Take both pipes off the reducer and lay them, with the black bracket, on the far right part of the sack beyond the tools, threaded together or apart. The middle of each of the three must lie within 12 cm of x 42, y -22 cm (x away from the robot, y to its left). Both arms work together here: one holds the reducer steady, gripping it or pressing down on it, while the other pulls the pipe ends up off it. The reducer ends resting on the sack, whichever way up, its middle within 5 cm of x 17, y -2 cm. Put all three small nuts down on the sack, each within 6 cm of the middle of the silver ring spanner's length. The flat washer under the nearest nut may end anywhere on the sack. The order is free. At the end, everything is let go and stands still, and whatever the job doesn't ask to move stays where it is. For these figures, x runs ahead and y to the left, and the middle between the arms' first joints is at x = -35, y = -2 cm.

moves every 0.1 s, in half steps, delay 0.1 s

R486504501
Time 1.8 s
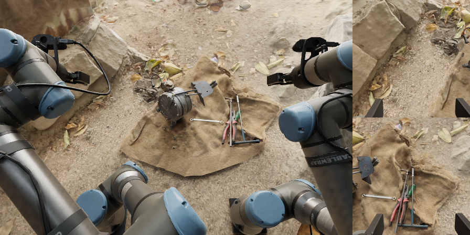C560 R591647370497587549600502501087 L411646368499588547600501501087

R472510503
R436528501496488500488
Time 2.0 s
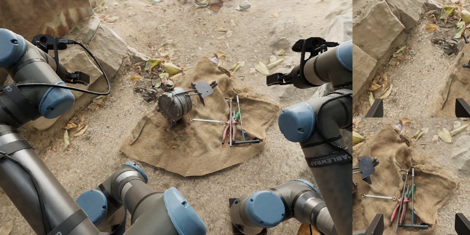C560 R591647370498587549600502501087 L411646368499588547600501501087

R411542501492476499488
R386562498486460499478
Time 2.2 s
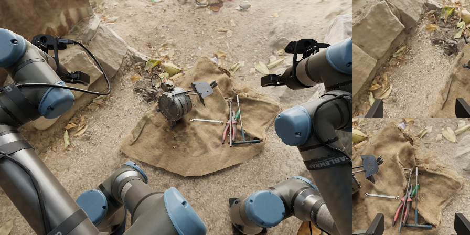C560 R586648370497587549600502503086 L411646368499588547600501501087

R380574496484454496489
R376586493481448494479
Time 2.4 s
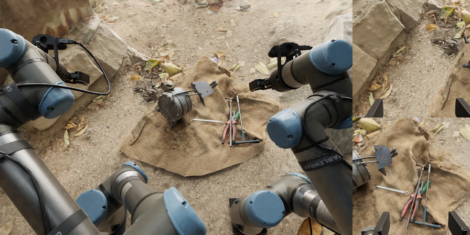C560 R574655370490590544598502518069 L411646368499588547600501501087

R378590492481446492489
R382594494481442490480
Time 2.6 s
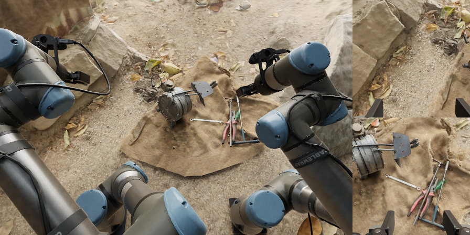C560 R562663369486592536594501533059 L411646368499588547600501501087

R386596496481438490489
R388596499481436486480
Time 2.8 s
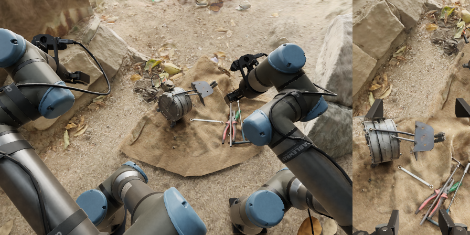C560 R552671369483595528587501550048 L411646368499588547600501501087

R387598501482434484489
R387598503484432480480
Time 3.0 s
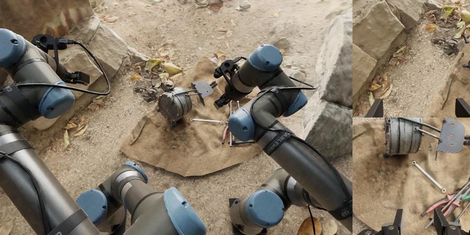C560 R542680369482597518575501566037 L411646368499588547600501501087

R389598507486432480489
R390596511488432479483
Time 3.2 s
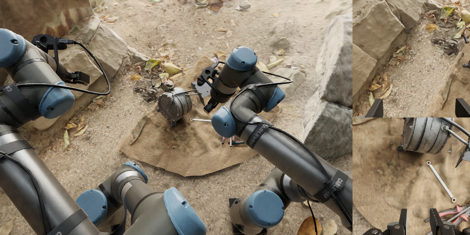C560 R532689369485598510559501581027 L411646368499588547600501501087

R392598513490434479493
R392598517494436477494
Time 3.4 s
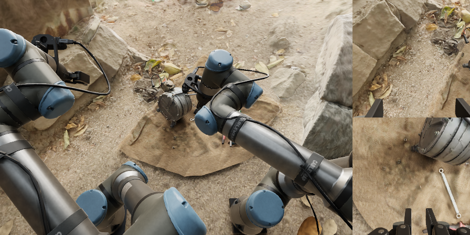C560 R522698370491600503540501591018 L411646368499588547600501501087

R393598519496436479500
R395600522498438480500
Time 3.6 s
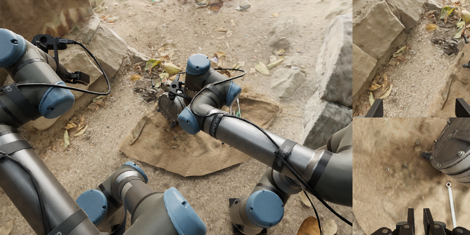C560 R512707371497600500521500598015 L411646368499588547600501501087

R397602524498440480500
R403608526502446480500
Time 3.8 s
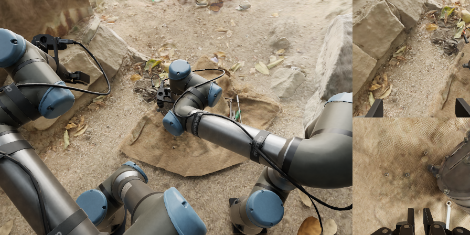C560 R503716373504600499502501600015 L411646368499588547600501501087

R407610529504450480500
R427612527506458484500
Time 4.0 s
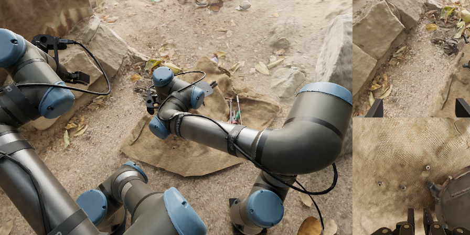C560 R494726376510599501485500599015 L411646368499588547600501501087

R439608524503464488500
R470584515503478494500
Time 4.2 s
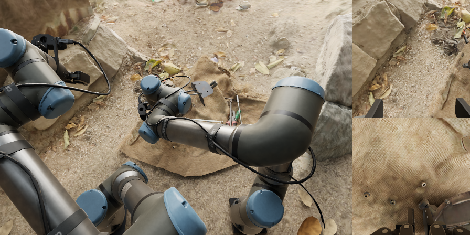C560 R488736378514599504472500596015 L411646368499588547600501501087

R487558509500490496500
R500526502
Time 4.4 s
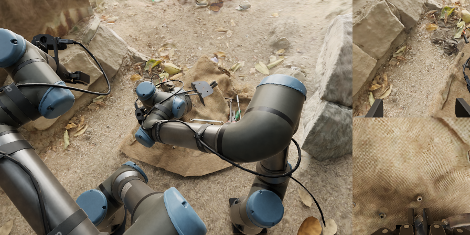C560 R485743380516599506466500594015 L411646368499588547600501501087

R500512502
hold
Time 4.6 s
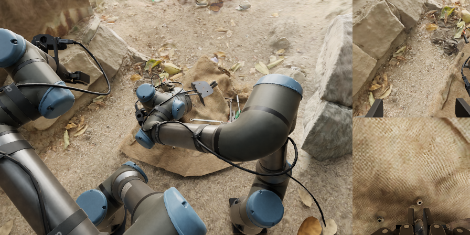C560 R485746380517598506466500594015 L411646368499588547600501501087

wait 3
R500506502496492502500
R502512504493484505500
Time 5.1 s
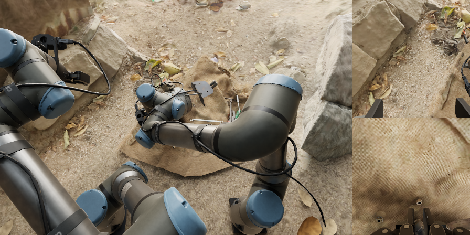C560 R485746380516598506465500594015 L411646368499588547600501501087

R503524506483466510500
R507534509476452514500
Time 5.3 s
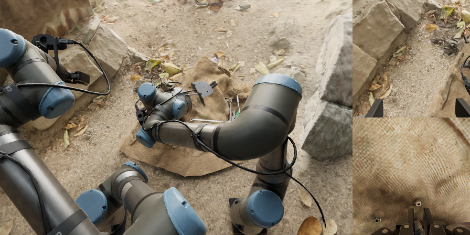C560 R485747380514599504459502591015 L411646368499588547600501501087

R507534509476452514500
R505528507483464512500
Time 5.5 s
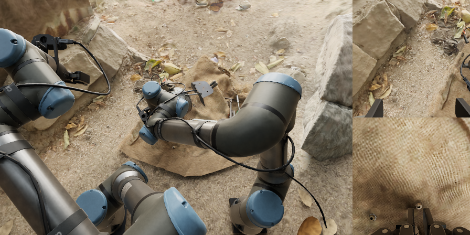C560 R486749381511599500449506586015 L411646368499588547600501501087

R504520502491482505500
R504522500496492502500
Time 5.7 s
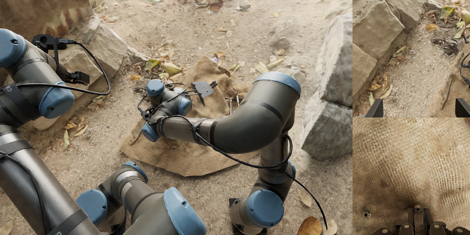C560 R486752382507600494437509577015 L411646368499588547600501501087

R500512500
R500506498
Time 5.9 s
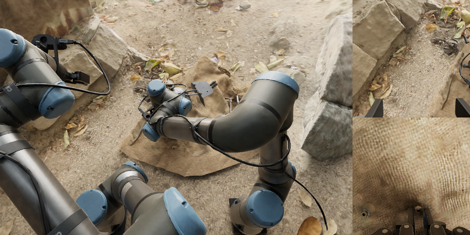C560 R487754382507600493435509576015 L411646368499588547600501501087

R500500498
hold
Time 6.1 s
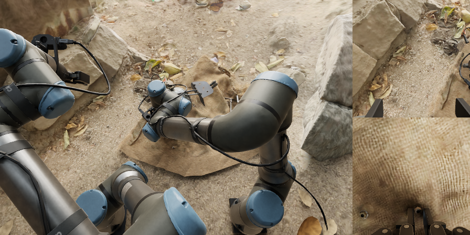C560 R487754382507600493435509576015 L411646368499588547600501501087

hold
R498500498500502500485
R500500500500502500485
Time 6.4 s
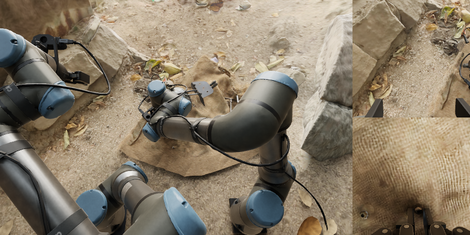C560 R487754382507600493435509576014 L411646368499588547600501501087

R500500500500502500486
R500500500500500500493
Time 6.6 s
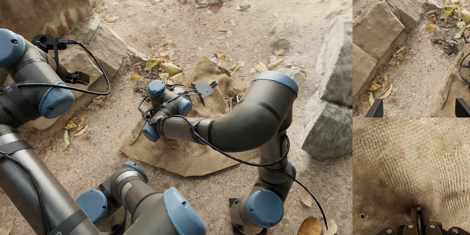C560 R486754382507600493436509576007 L411646368499588547600501501087

R500500500500500500493
R500500500500500500493
R499490490
R496478479500498500493
R525458454504482500493
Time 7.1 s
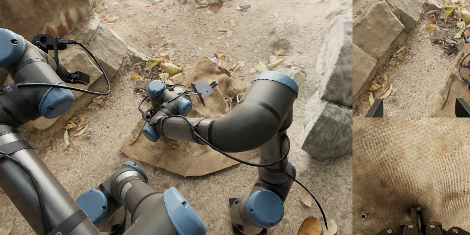C560 R486754381507600493436510576007 L411646368499588547600501501087

R552446439506466499493
R602448448510446499493
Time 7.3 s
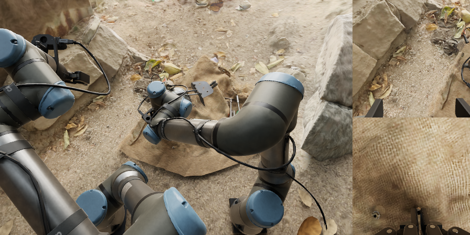C560 R489750377507600495431509572007 L411646368499588547600501501087

R626460467512436499493
R647480501514428501493
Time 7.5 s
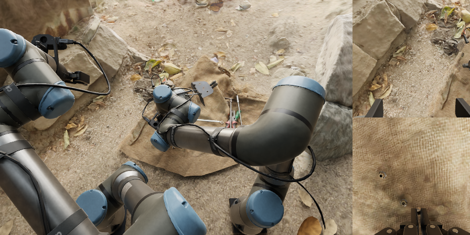C560 R498745372508600499420507560007 L411646368499588547600501501087

R644490523514426503493
R635506558514430505493
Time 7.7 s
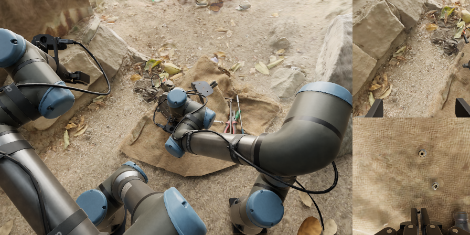C560 R508744371508600504411505545007 L411646368499588547600501501087

R627516573512434505493
R595532578508452503493
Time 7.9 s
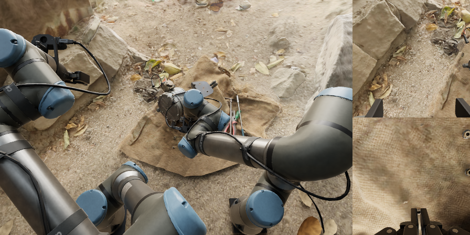C560 R523744377503599510402502519007 L411646368499588547600501501087

R568544567506468501493
R530544541502486500493
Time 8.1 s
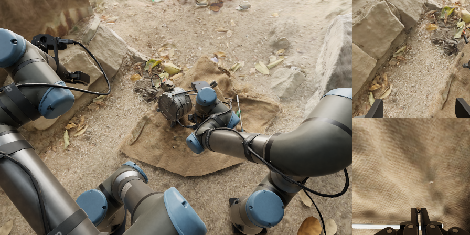C560 R532747384501599513400501504007 L411646368499588547600501501087

R516536524
R504520504
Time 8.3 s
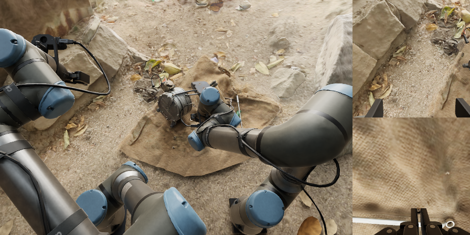C560 R535751388500599514400500499007 L411646368499588547600501501087

R502508502
hold
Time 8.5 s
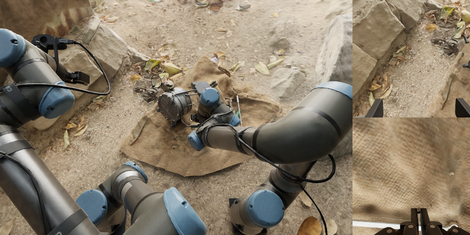C560 R535753388500599514400500499007 L411646368499588547600501501087

hold
R500500500500500502514
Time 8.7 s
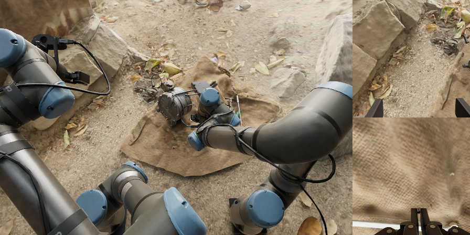C560 R535753388500599514400501499007 L411646368499588547600501501087

R498500500500502502508
R498488498500502500508
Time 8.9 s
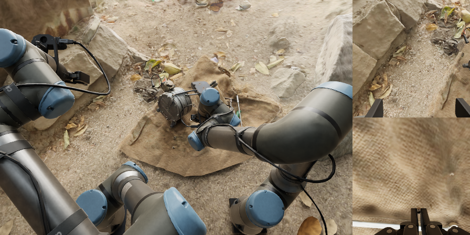C560 R535753388500599514400500499007 L411646368499588547600501501087

R496476496
R477456472502522500500
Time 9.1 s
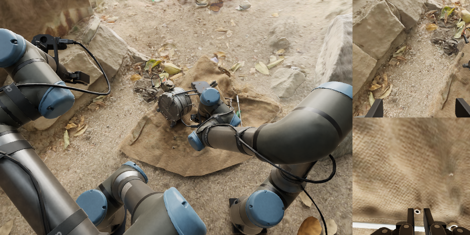C560 R535752388500599513400500500015 L411646368499588547600501501087

R459448450502542500500
R437454423502568500500
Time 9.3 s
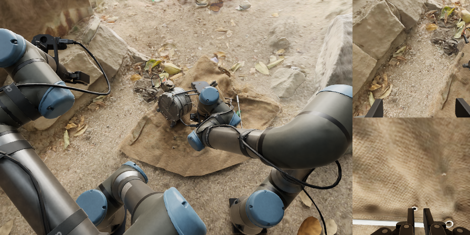C560 R533748385501599514400500507015 L411646368499588547600501501087

R430468418502580500500
R420480419504588500500
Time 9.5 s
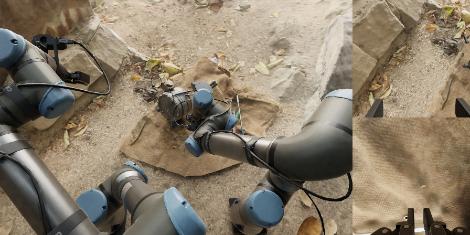C560 R527744378505599514404500529015 L411646368499588547600501501087

R421486424504588498500
R415494427502588498500
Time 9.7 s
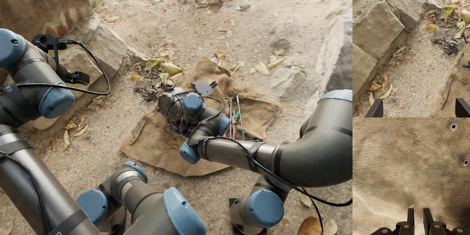C560 R520742371509599513416500554015 L411646368499588547600501501087

R411500427502588498500
R410512433500578498500
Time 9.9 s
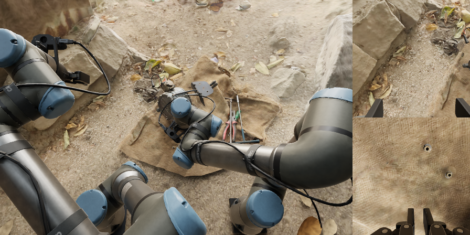C560 R515742366512599512429500571015 L411646368499588547600501501087

R414522441500566498500
R442530462500538500500
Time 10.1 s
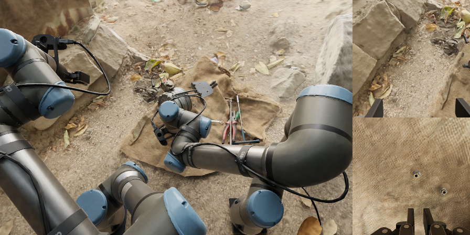C560 R505743358516598508455500589015 L411646368499588547600501501087

R468532481500516500500
R492520495
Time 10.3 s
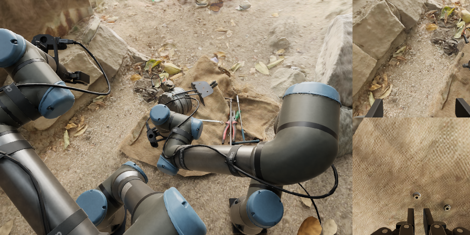C560 R499745355516598506465500594015 L411646368499588547600501501087

R496510498
hold
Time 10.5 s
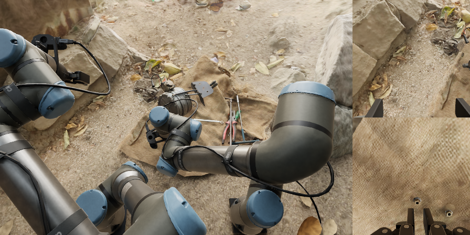C560 R499747355516598506465500594015 L411646368499588547600501501087

hold
R502510500499500506500
R502520500499500512500
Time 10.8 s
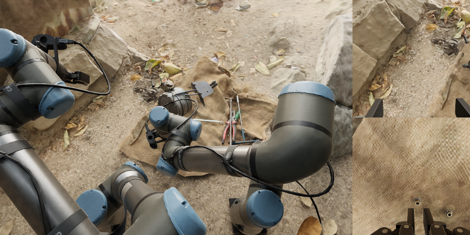C560 R499747354516598506465500594015 L411646368499588547600501501087

R506528501498500516500
R506528503496500516500
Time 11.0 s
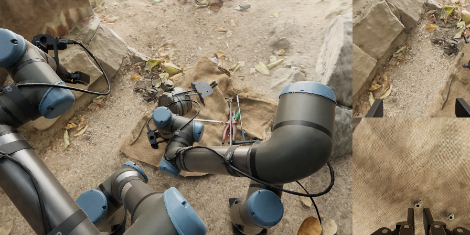C560 R499749354512599506465499594015 L411646368499588547600501501087

R506526503497500510500
R504522502
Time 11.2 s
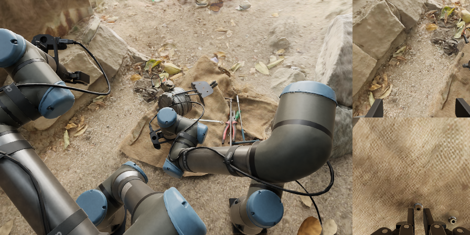C560 R499752355507600505465498594015 L411646368499588547600501501087

R500512500
R500506500
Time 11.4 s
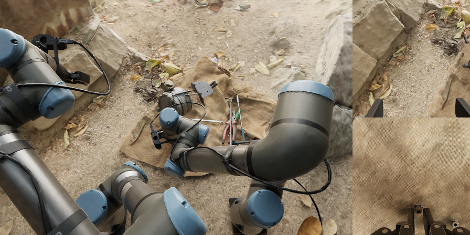C560 R499753355506600504465498594015 L411646368499588547600501501087

R500500500
hold
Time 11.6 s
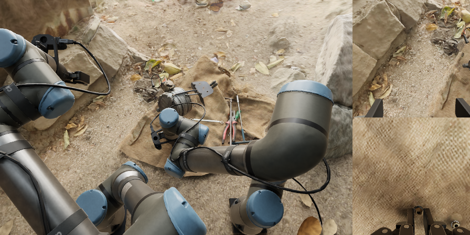C560 R499754355506600504465498594015 L411646368499588547600501501087

R500500500500500500485
R500500500500500500485
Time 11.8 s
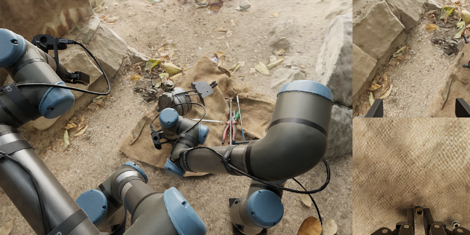C560 R500754355506600504465498594014 L411646368499588547600501501087

R500500500500500500486
R500500500500500500492
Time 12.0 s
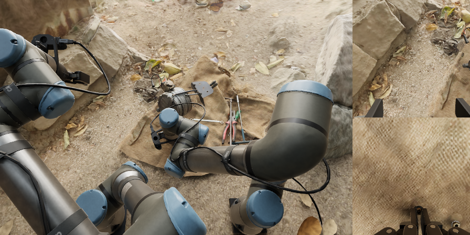C560 R500754355506600504465498594008 L411646368499588547600501501087

R500500500500500500492
R500500500500500500492
R502486502
R504474502
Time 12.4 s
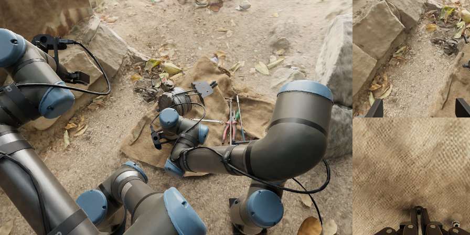C560 R500754355506600504465498594008 L411646368499588547600501501087

R528454523500494498492
R552446541500488498492
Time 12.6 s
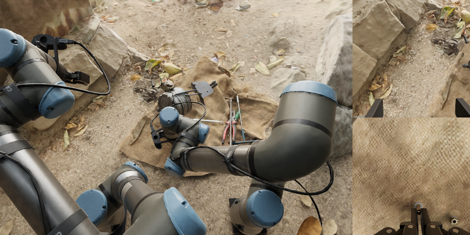C560 R500751355507600504465498594008 L411646368499588547600501501087

R583452569502478496492
R599468578502474496492
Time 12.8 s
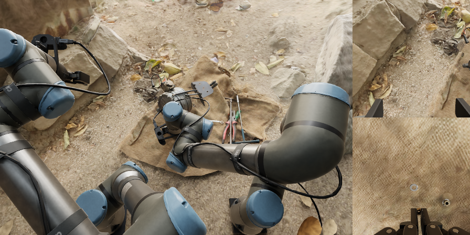C560 R506746359507600505461499592008 L411646368499588547600501501087

R610488588503470494492
R612498586501470494492
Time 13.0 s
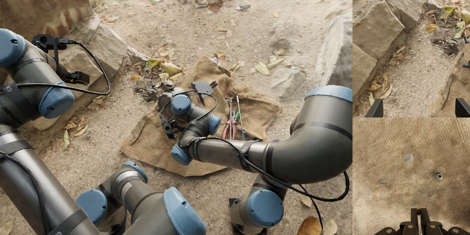C560 R515744367508599506453498588008 L411646368499588547600501501087

R610514584501470494492
R608526581501472494492
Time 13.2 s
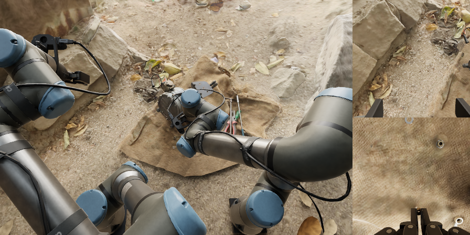C560 R525744375509599507445499583008 L411646368499588547600501501087

R584538565500482496492
R563546549500488498492
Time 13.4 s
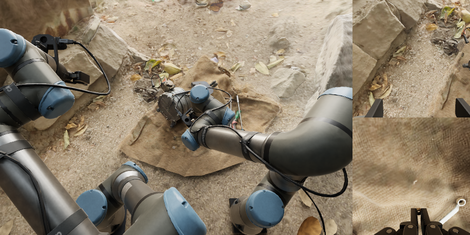C560 R532745380510599508439500579008 L411646368499588547600501501087

R532542523
R519534512
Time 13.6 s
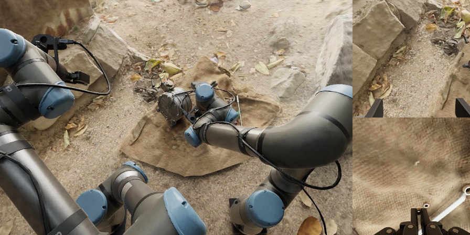C560 R539750386510599509436500576008 L411646368499588547600501501087

R504518500
R504510500
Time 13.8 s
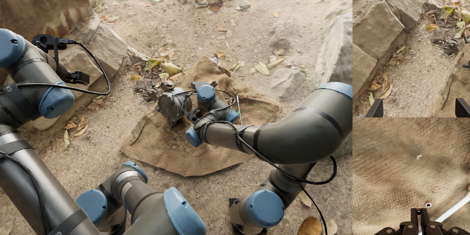C560 R540753387510599509435500576008 L411646368499588547600501501087

hold
hold
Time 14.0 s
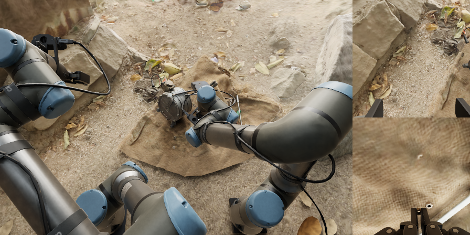C560 R540753387510599509435500576008 L411646368499588547600501501087

R502500500500502500514
R502500500500502500507
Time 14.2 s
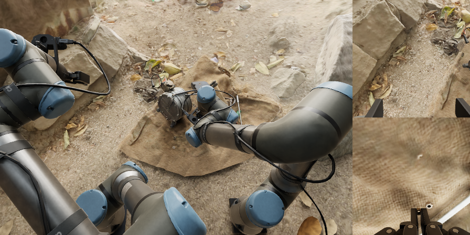C560 R540753387510599509435500576008 L411646368499588547600501501087

R498486496500502500507
R495472491
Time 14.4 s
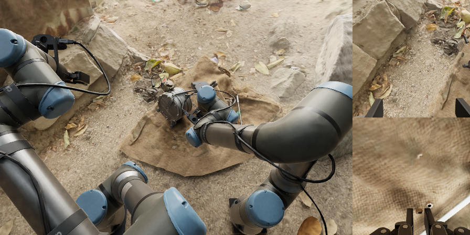C560 R540753387510599509436500576017 L411646368499588547600501501087

R472452463502508498500
R450444437502516498500
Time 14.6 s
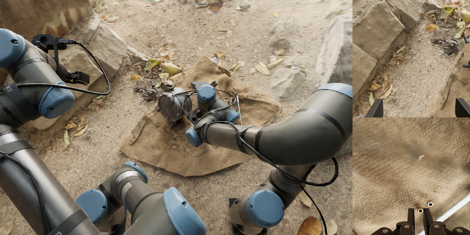C560 R540751385511599508436500577014 L411646368499588547600501501087

R416452413502526498500
R398464411502530498500
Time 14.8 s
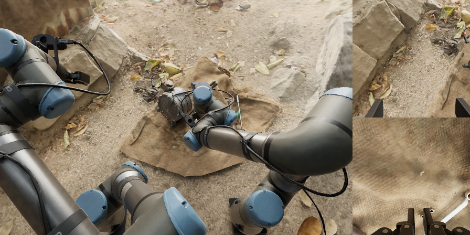C560 R535746379512599509441500580014 L411646368499588547600501501087

R375482423502532498500
R366490438502532498500
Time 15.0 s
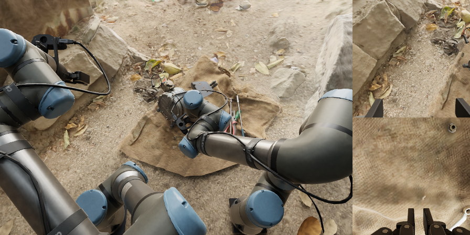C560 R525743371514599508449500586014 L411646368499588547600501501087

R366508470500528498500
R376522491500524498500
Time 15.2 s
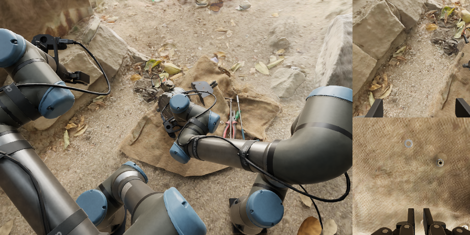C560 R513743366515599507457500590014 L411646368499588547600501501087

R420528514500514498500
R458528520500506500500
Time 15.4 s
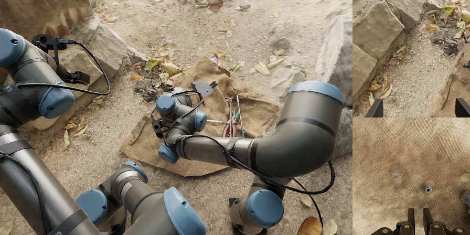C560 R503745366516598506464500593014 L411646368499588547600501501087

R490516515
R495506508
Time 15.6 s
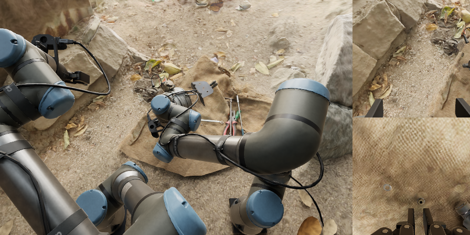C560 R500747367517598506465500594014 L411646368499588547600501501087

hold
hold
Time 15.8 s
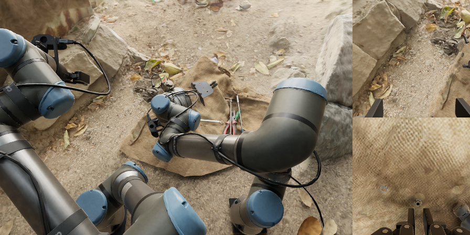C560 R499748368517598506465500594014 L411646368499588547600501501087

R500508500503500494500
R500516500505500490500
R502524502507500487500
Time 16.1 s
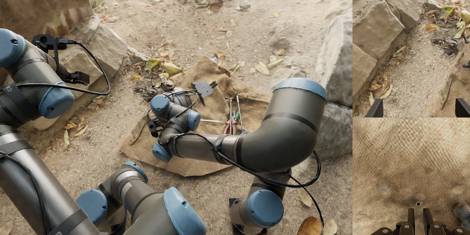C560 R500748368518598506465500594014 L411646368499588547600501501087

R502526502507500489500
R504524502505500492500
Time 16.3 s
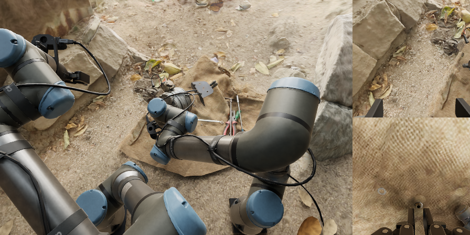C560 R500751368522597509465500594014 L411646368499588547600501501087

R502518502
R502510500
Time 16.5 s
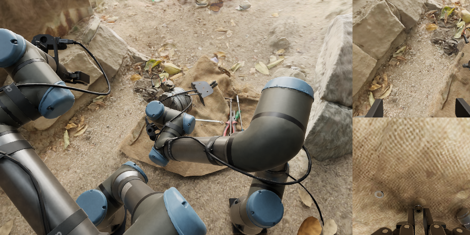C560 R500753368524597510465499594014 L411646368499588547600501501087

R502504500
hold
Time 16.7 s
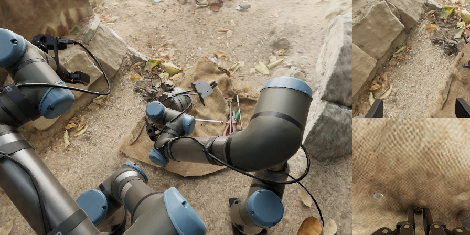C560 R500753368524597510465499594014 L411646368499588547600501501087

hold
hold
R500500500500502500485
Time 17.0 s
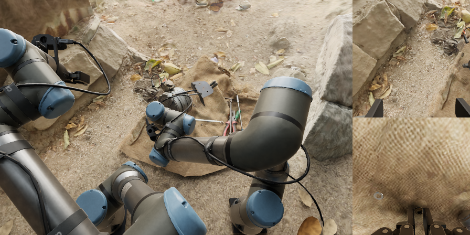C560 R500753368524597510465499594014 L411646368499588547600501501087

R500500500500502500485
R500500500500502500486
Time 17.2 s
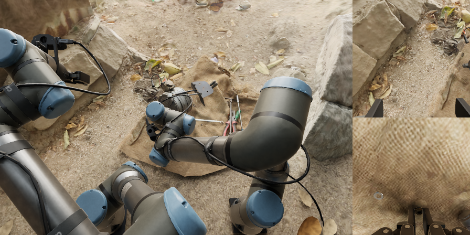C560 R500753368524596510465499594011 L411646368499588547600501501087

R500500502500500500492
R500500502500500500492
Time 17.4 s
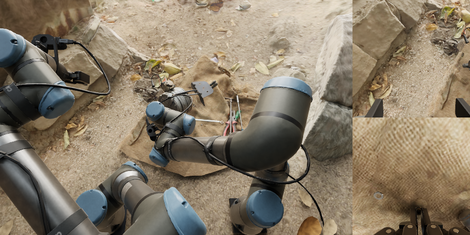C560 R500753368524596510466499594008 L411646368499588547600501501087

R500502500500500500492
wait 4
R501488492
R501476486
R536454486498500502492
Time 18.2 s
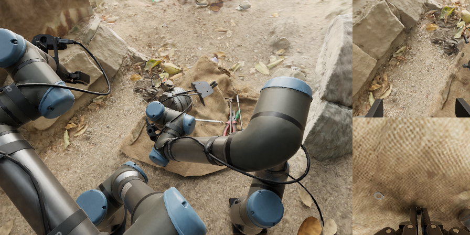C560 R500753368524596510466499594008 L411646368499588547600501501087

R571444491498500504492
R613452514497500508492
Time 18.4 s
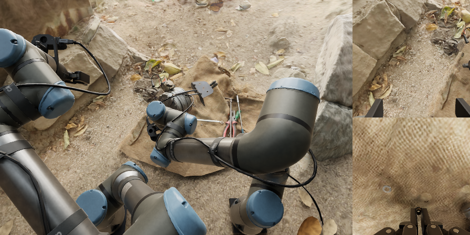C560 R501750366524596510466499594008 L411646368499588547600501501087

R628470529497500510492
R636490550497500512492
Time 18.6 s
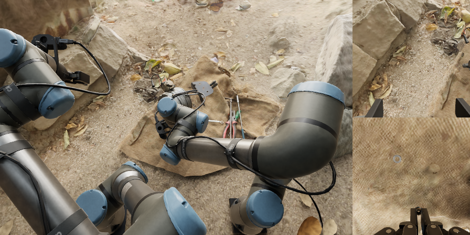C560 R514745367522597508466500594008 L411646368499588547600501501087

R633496556495500510492
R626510565495500510492
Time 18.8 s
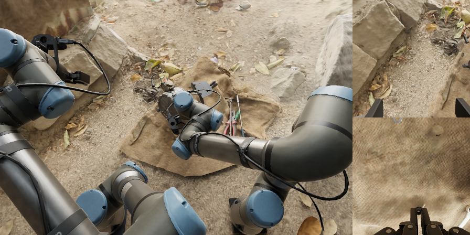C560 R526744372519598507466500594008 L411646368499588547600501501087

R622520569497500510492
R596536560497500508492
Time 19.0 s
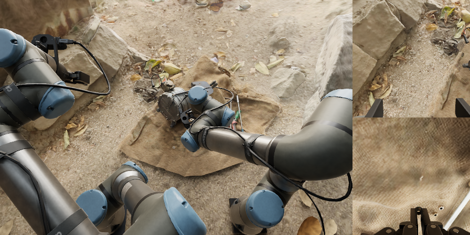C560 R535744376517598506466500594008 L411646368499588547600501501087

R574546548
R537542528
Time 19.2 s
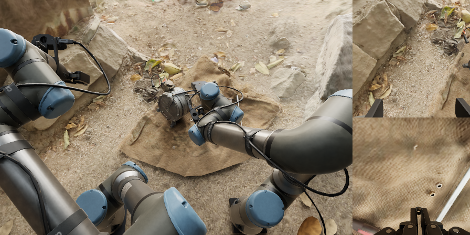C560 R547748383514599505466500594008 L411646368499588547600501501087

R518532516
R506516505
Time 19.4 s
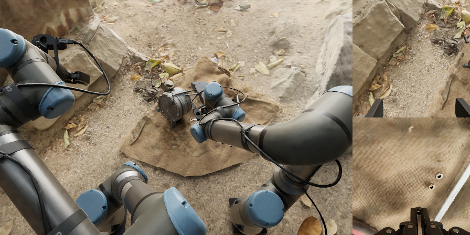C560 R550752386513599504466500594008 L411646368499588547600501501087

R504508502
R502500500
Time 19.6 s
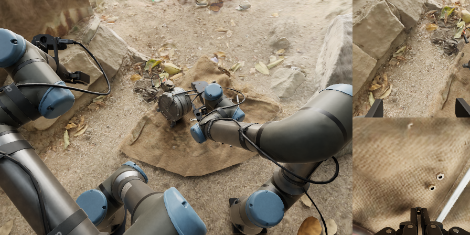C560 R550754386513599504466500594008 L411646368499588547600501501087

hold
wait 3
R500498502502500500514 L511504509
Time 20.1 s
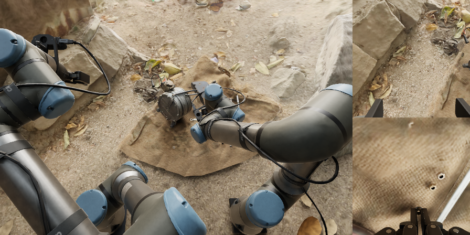C560 R550754386513599504466501594008 L411646368499588547600501501087

R500498502502500500506 L522506518500502500500
R504484500500504500509 L552520545496522500500
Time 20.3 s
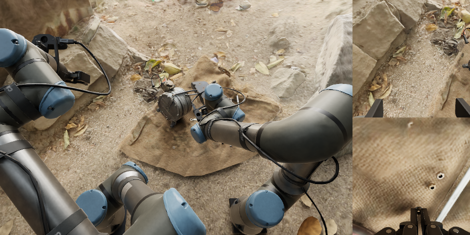C560 R550754386513599505466500594013 L412647369499588547600501501087

R508472497498506500500 L570530565492540501500
R514446501496534500509 L590544588488564501494
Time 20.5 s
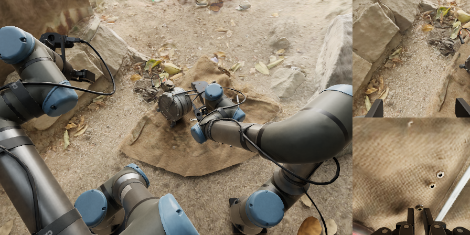C560 R550753386514599505466500594015 L415647372500589546600501498087

R519432506494558497507 L593550594488574503494
R520420516492584497512 L595558598486586501491
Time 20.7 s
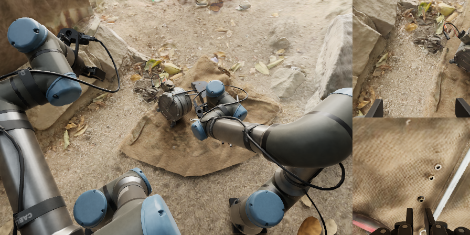C560 R552748386514599502477502597021 L425652381510591541597501474084

R522424520492590499505 L593560596486590501500
R517430526492596501510 L589562590484594500494
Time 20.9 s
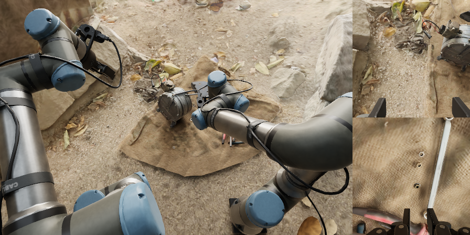C560 R554740387515599495503504600027 L433658390520592532586499449080

R515436526490596501505 L588562585484594502500
R511442529490596503510 L586564579484594502495
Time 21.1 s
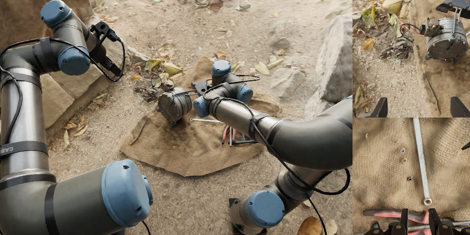C560 R556734389512599489533507594032 L442663398528594521567496426077

R511444529490596503505 L585564577484594502500
R509446533491596505509 L585566573484594500500
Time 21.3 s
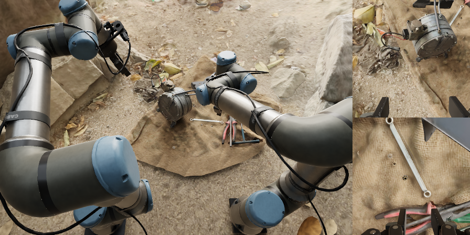C560 R557728392507598482560510580037 L449669406531595507542492410074

R507448533491596507505 L587566573484594500500
R504450537493596509509 L591570572484594500500
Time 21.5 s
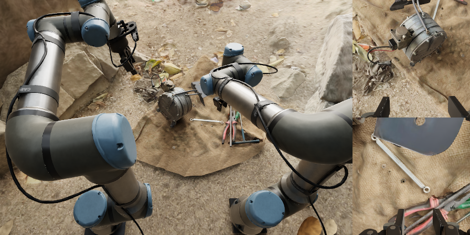C560 R558723395499598479580513558041 L457675412531595493514488402073

R502452538495596510505 L593574572486594503500
R502452542495596510506 L598580568486590503500
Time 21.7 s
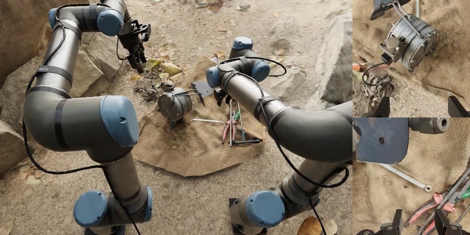C560 R558719398490597479594517531046 L465681419526594479485483403073

R500452542497596510500 L598584564486586503500
R497448548499596510500 L591588550486572501500
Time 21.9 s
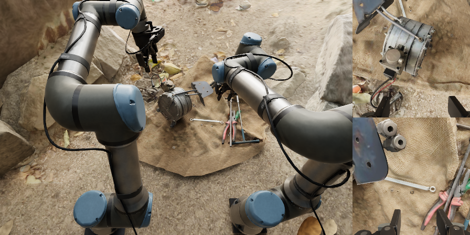C560 R558715402481596482598520501049 L474688425518593469458479412073

R495448550501594510500 L581590536490562501500
R492450556501594510500 L551574513494534499500
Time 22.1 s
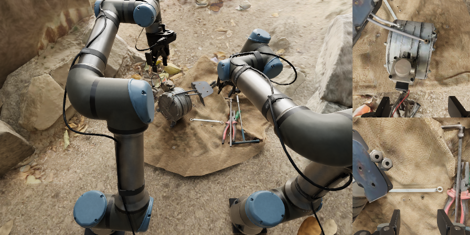C560 R558710406473596489593523472050 L482696429510592462440475424073

R490448557503596510500 L528554501498516500500
R481460566503590508500 L507526495
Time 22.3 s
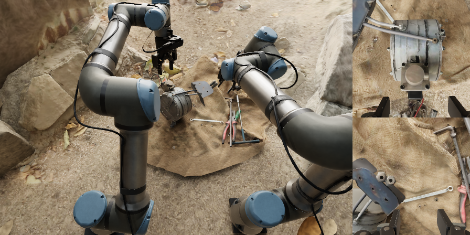C560 R557706410469595495584525452050 L487702431505591459432474432073

R475470570505584507500 L504508498
R472498553504552504500
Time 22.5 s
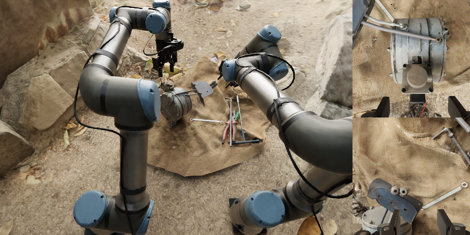C560 R556702416467594507565528430050 L488705430505591459431474432073

R477518532502526502500
R489522511
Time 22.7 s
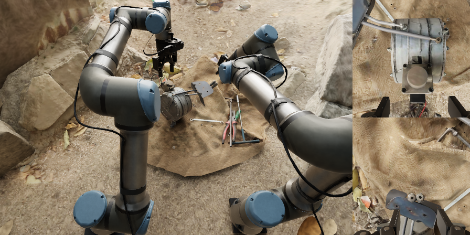C560 R553700422468593515548530418050 L488705430505591459431474432073

R494512503
R500504500
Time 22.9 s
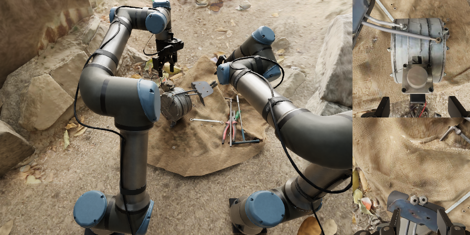C560 R552702423467593516547530417050 L488705430505591459431474432073

R500504500
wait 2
R496520502 L501510494
R491536505 L501520490
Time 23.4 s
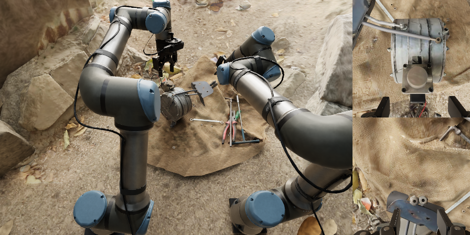C560 R552703423467593516547530417050 L488705430505591459431474432073

R485556507 L504544478
R483560508 L505562472
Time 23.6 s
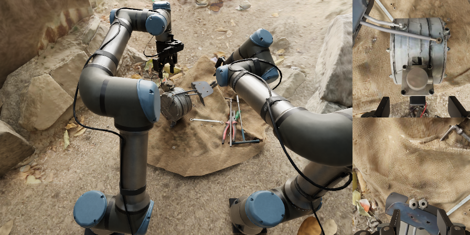C560 R551707424467593516546530417050 L488707429506591459431474432073

R483554506498500500494 L505568468
R487542507498500500494 L505560472
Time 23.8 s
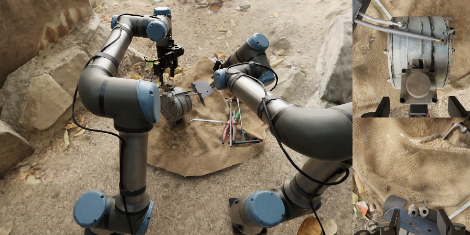C560 R550712424467593516546530417050 L488713426505591459431474432073

R494522503500500500494 L504546478498500500494
R496510502 L502536482498500500494
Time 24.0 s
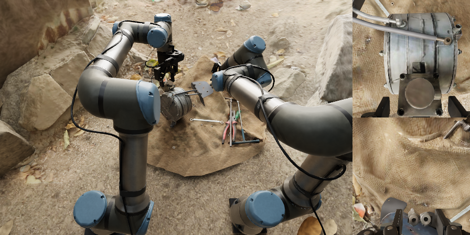C560 R549715425468593515547530417044 L489718424506591459431474432073

L501520492500500500494
L500512496
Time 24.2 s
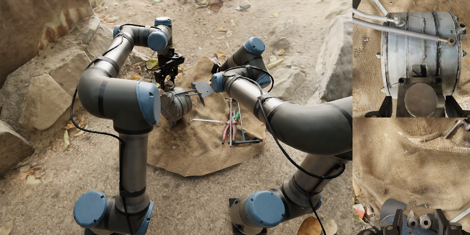C560 R548716425468593516546530417044 L489721423506591459431473432068

R500498500500500500460 L500502500500502500460
R500498500500500500460 L498500498500502500460
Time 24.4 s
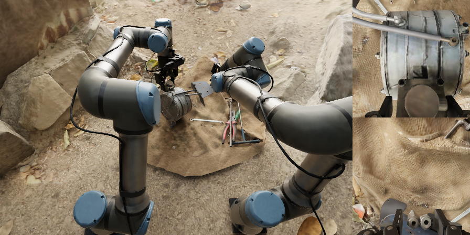C560 R548716425468593516547530417044 L489722423506591459431474432067

R500498500500500500460 L498500498500502500460
R500498500500500500473 L500504500500500500460
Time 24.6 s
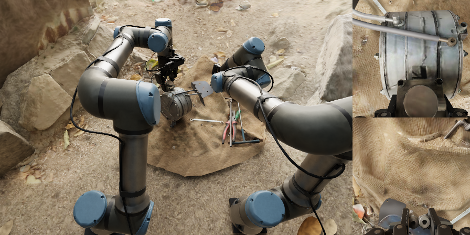C560 R548716425468593516547530417027 L489721423505591459431474433052

R500500500500500500473 L500502500498500500460
R500500500500500500473 L500502500498500500460
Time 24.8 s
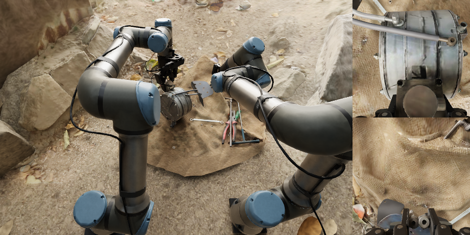C560 R548716425468593516547530417026 L489721423505591459431474433051

L500502500500500500460
hold
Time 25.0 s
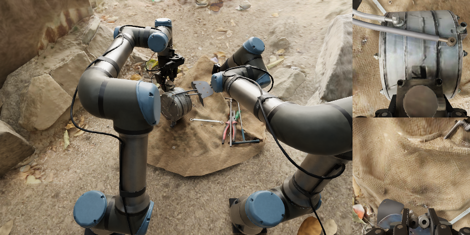C560 R548716425468593516547530417026 L489721423505591459431473433051

R502492500
R504486500
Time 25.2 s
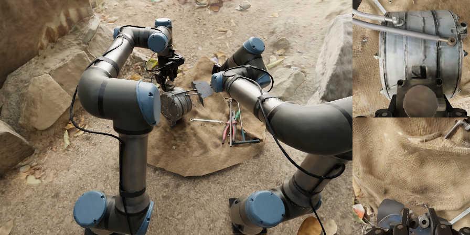C560 R548716425468593516547530417026 L489721423505591459431474433051

R508478503
R511472507
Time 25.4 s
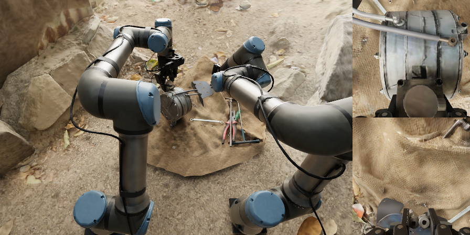C560 R548715425468593515547529417026 L489722423505591459431474433051

R528466519
R543466529
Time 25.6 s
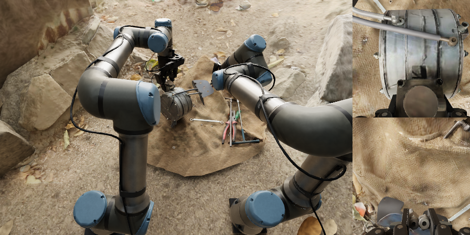C560 R549714425467593515547530417026 L489722423505591459431474432051

R564462545500502500475
R569462551498500500476
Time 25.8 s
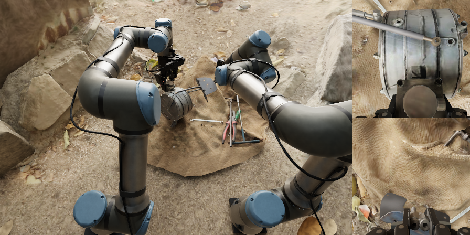C560 R554709428468593516546530417024 L489722423505591459431474432051

R577460558500500500476
R577462556
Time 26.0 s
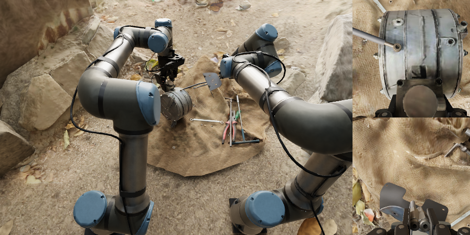C560 R558706432467593515546530416024 L489722423505591459431474432051

R558472542
R539480528
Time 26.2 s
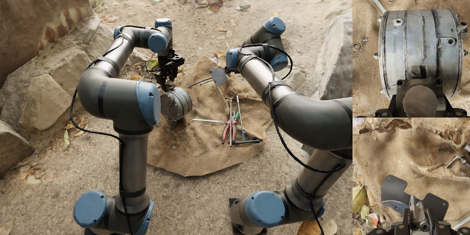C560 R567702438467593516546530417024 L489722423505591459431474433051

R517494512
R510498505
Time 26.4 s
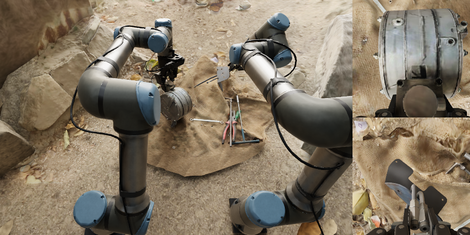C560 R569700440467593516546530417024 L489722423505591459431474433051

hold
hold
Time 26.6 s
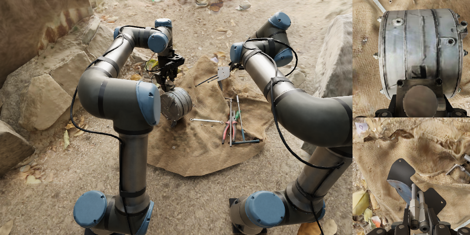C560 R570700440467593516546530417024 L489722423505591459431474433051

hold
R501504514500494500490 L500500500500500500527
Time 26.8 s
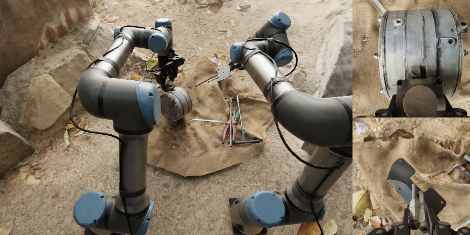C560 R570700440467593516546530417024 L489722423505591459431474433051

R499506528500488500490 L500500500500502500527
R498506562500474500490 L500500500500502500527
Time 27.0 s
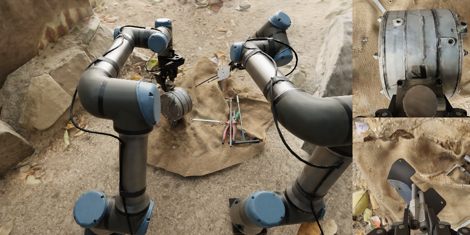C560 R570700442467593515548530418024 L489722423505591459431474433053

R495508584500464502490 L500500500500500500522
R495512610502452502490 L502490504500500500510
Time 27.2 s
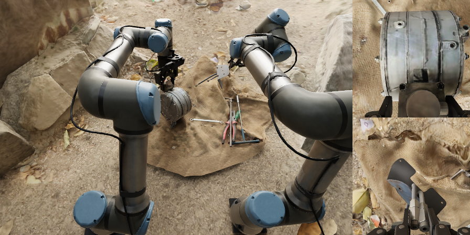C560 R570701447466593512555530422024 L489722422505591459430474433073

R494516614502446502490 L501480510
R495528604506450505490 L498452522
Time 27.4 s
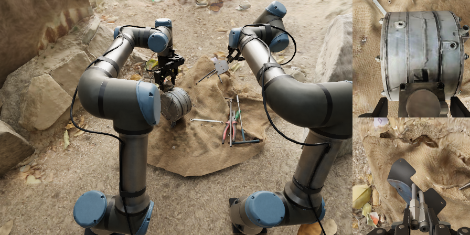C560 R569702457464593507566531431024 L489721423505591459431473433078

R495538590507458509490 L497436530
R496554556509476513490 L494420538
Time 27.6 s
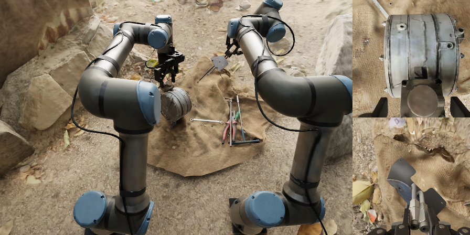C560 R569704467461592503575533443024 L489716425505591459431473433078

R494556538509486515490 L494422538
R495556510507496513490 L495440528
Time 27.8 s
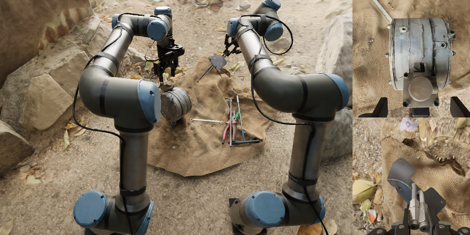C560 R568707472458591502578537450024 L489711427505591459431473433078

R496548504505498511490 L496460520
R497540494 L497484508
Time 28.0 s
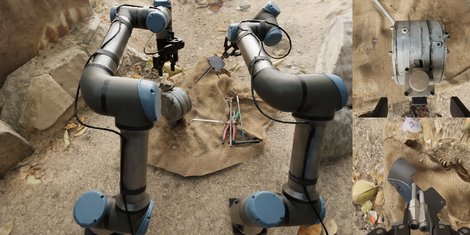C560 R568712473454589504577542452024 L488704430505591459431474433078

R496530496 L497492506
R496520496
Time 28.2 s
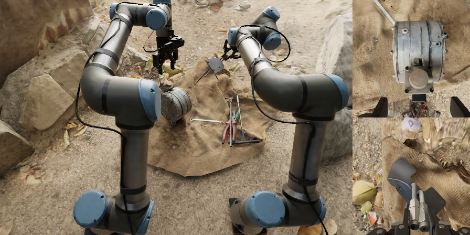C560 R567717473452588505576544452024 L488702431505591459431474433078

R498508500
hold
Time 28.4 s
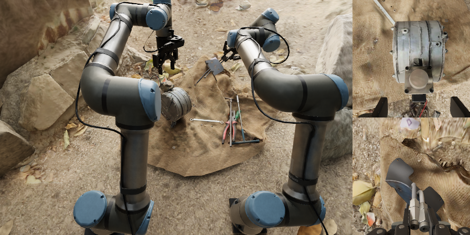C560 R567718472452588505576544452024 L488702431505591459431474433078

hold
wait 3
R500502498500500500531
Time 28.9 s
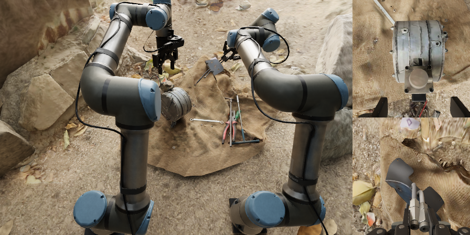C560 R567718472452588505576544452024 L488702431505591459430474433078

R500502498500500500531
R500502498500500500531
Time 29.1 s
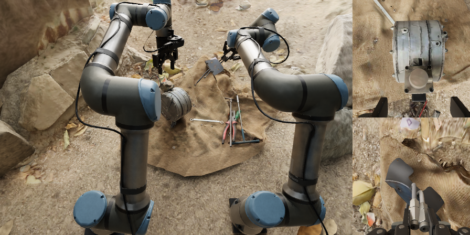C560 R567718472452588504576544452028 L488702431505591459430474433078

R500498500500500500522
R508482501500500500510
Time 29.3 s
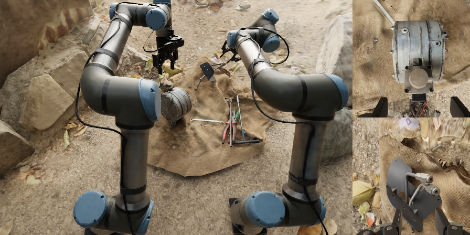C560 R567719472452588504576544452050 L488702431505591459430474433078

R516466500
R536432498
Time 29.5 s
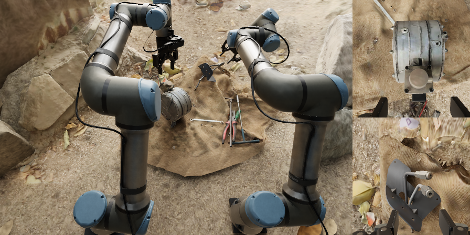C560 R568717472452588504576544452054 L488702431505591459430474433078

R551406495
R547412495
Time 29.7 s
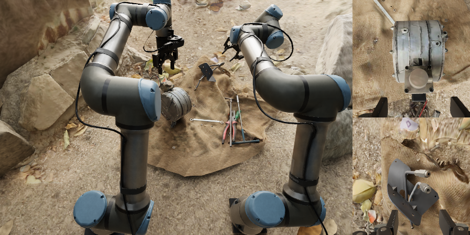C560 R571711472452588504576544452055 L488702431505591459430474433078

R535434495
R516470498
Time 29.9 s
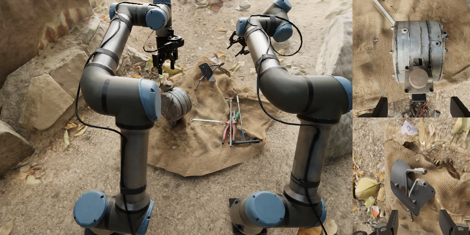C560 R575704471452588504576544452055 L488702431505591459430474433078

R508482501
hold
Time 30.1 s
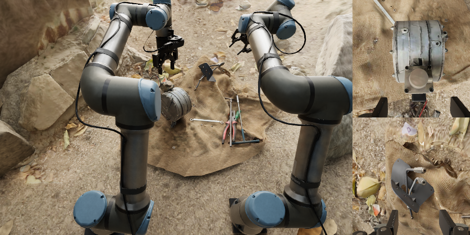C560 R577701471452588504576544452055 L488702431505591459430474433078

hold
hold
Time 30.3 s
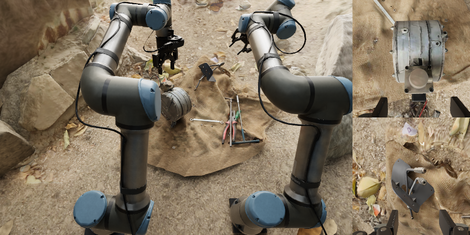C560 R577701471452588504576544452055 L488702431505591459430474433078

hold
hold
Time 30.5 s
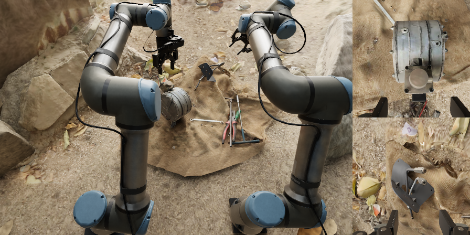C560 R577701471452588504576544452055 L488702431505591459430474433078

hold
hold
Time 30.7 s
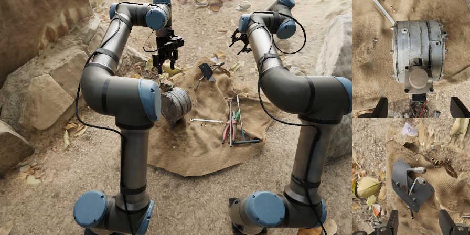C560 R577701471452588504576544452055 L488702431505591459430474433078

hold
hold
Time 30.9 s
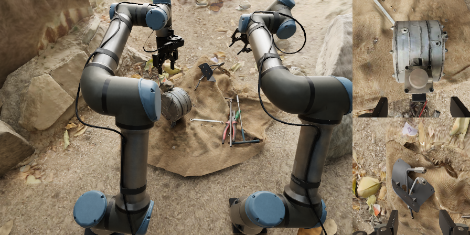C560 R577701471452588504576544452055 L488702431505591459430474433078

hold
hold
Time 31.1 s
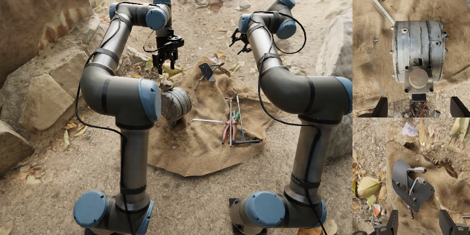C560 R577701471452588504576544452055 L488702431505591459430474433078

hold
hold
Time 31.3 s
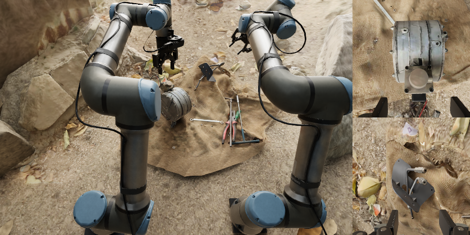C560 R577701471452588504576544452055 L488702431505591459430474433078

hold
hold
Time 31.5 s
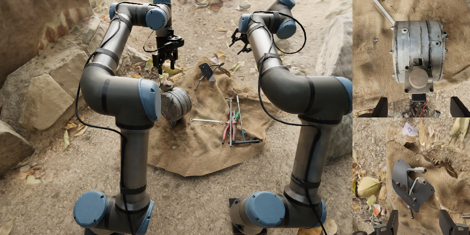C560 R577701471452588504576544452055 L488702431505591459430474433078

done
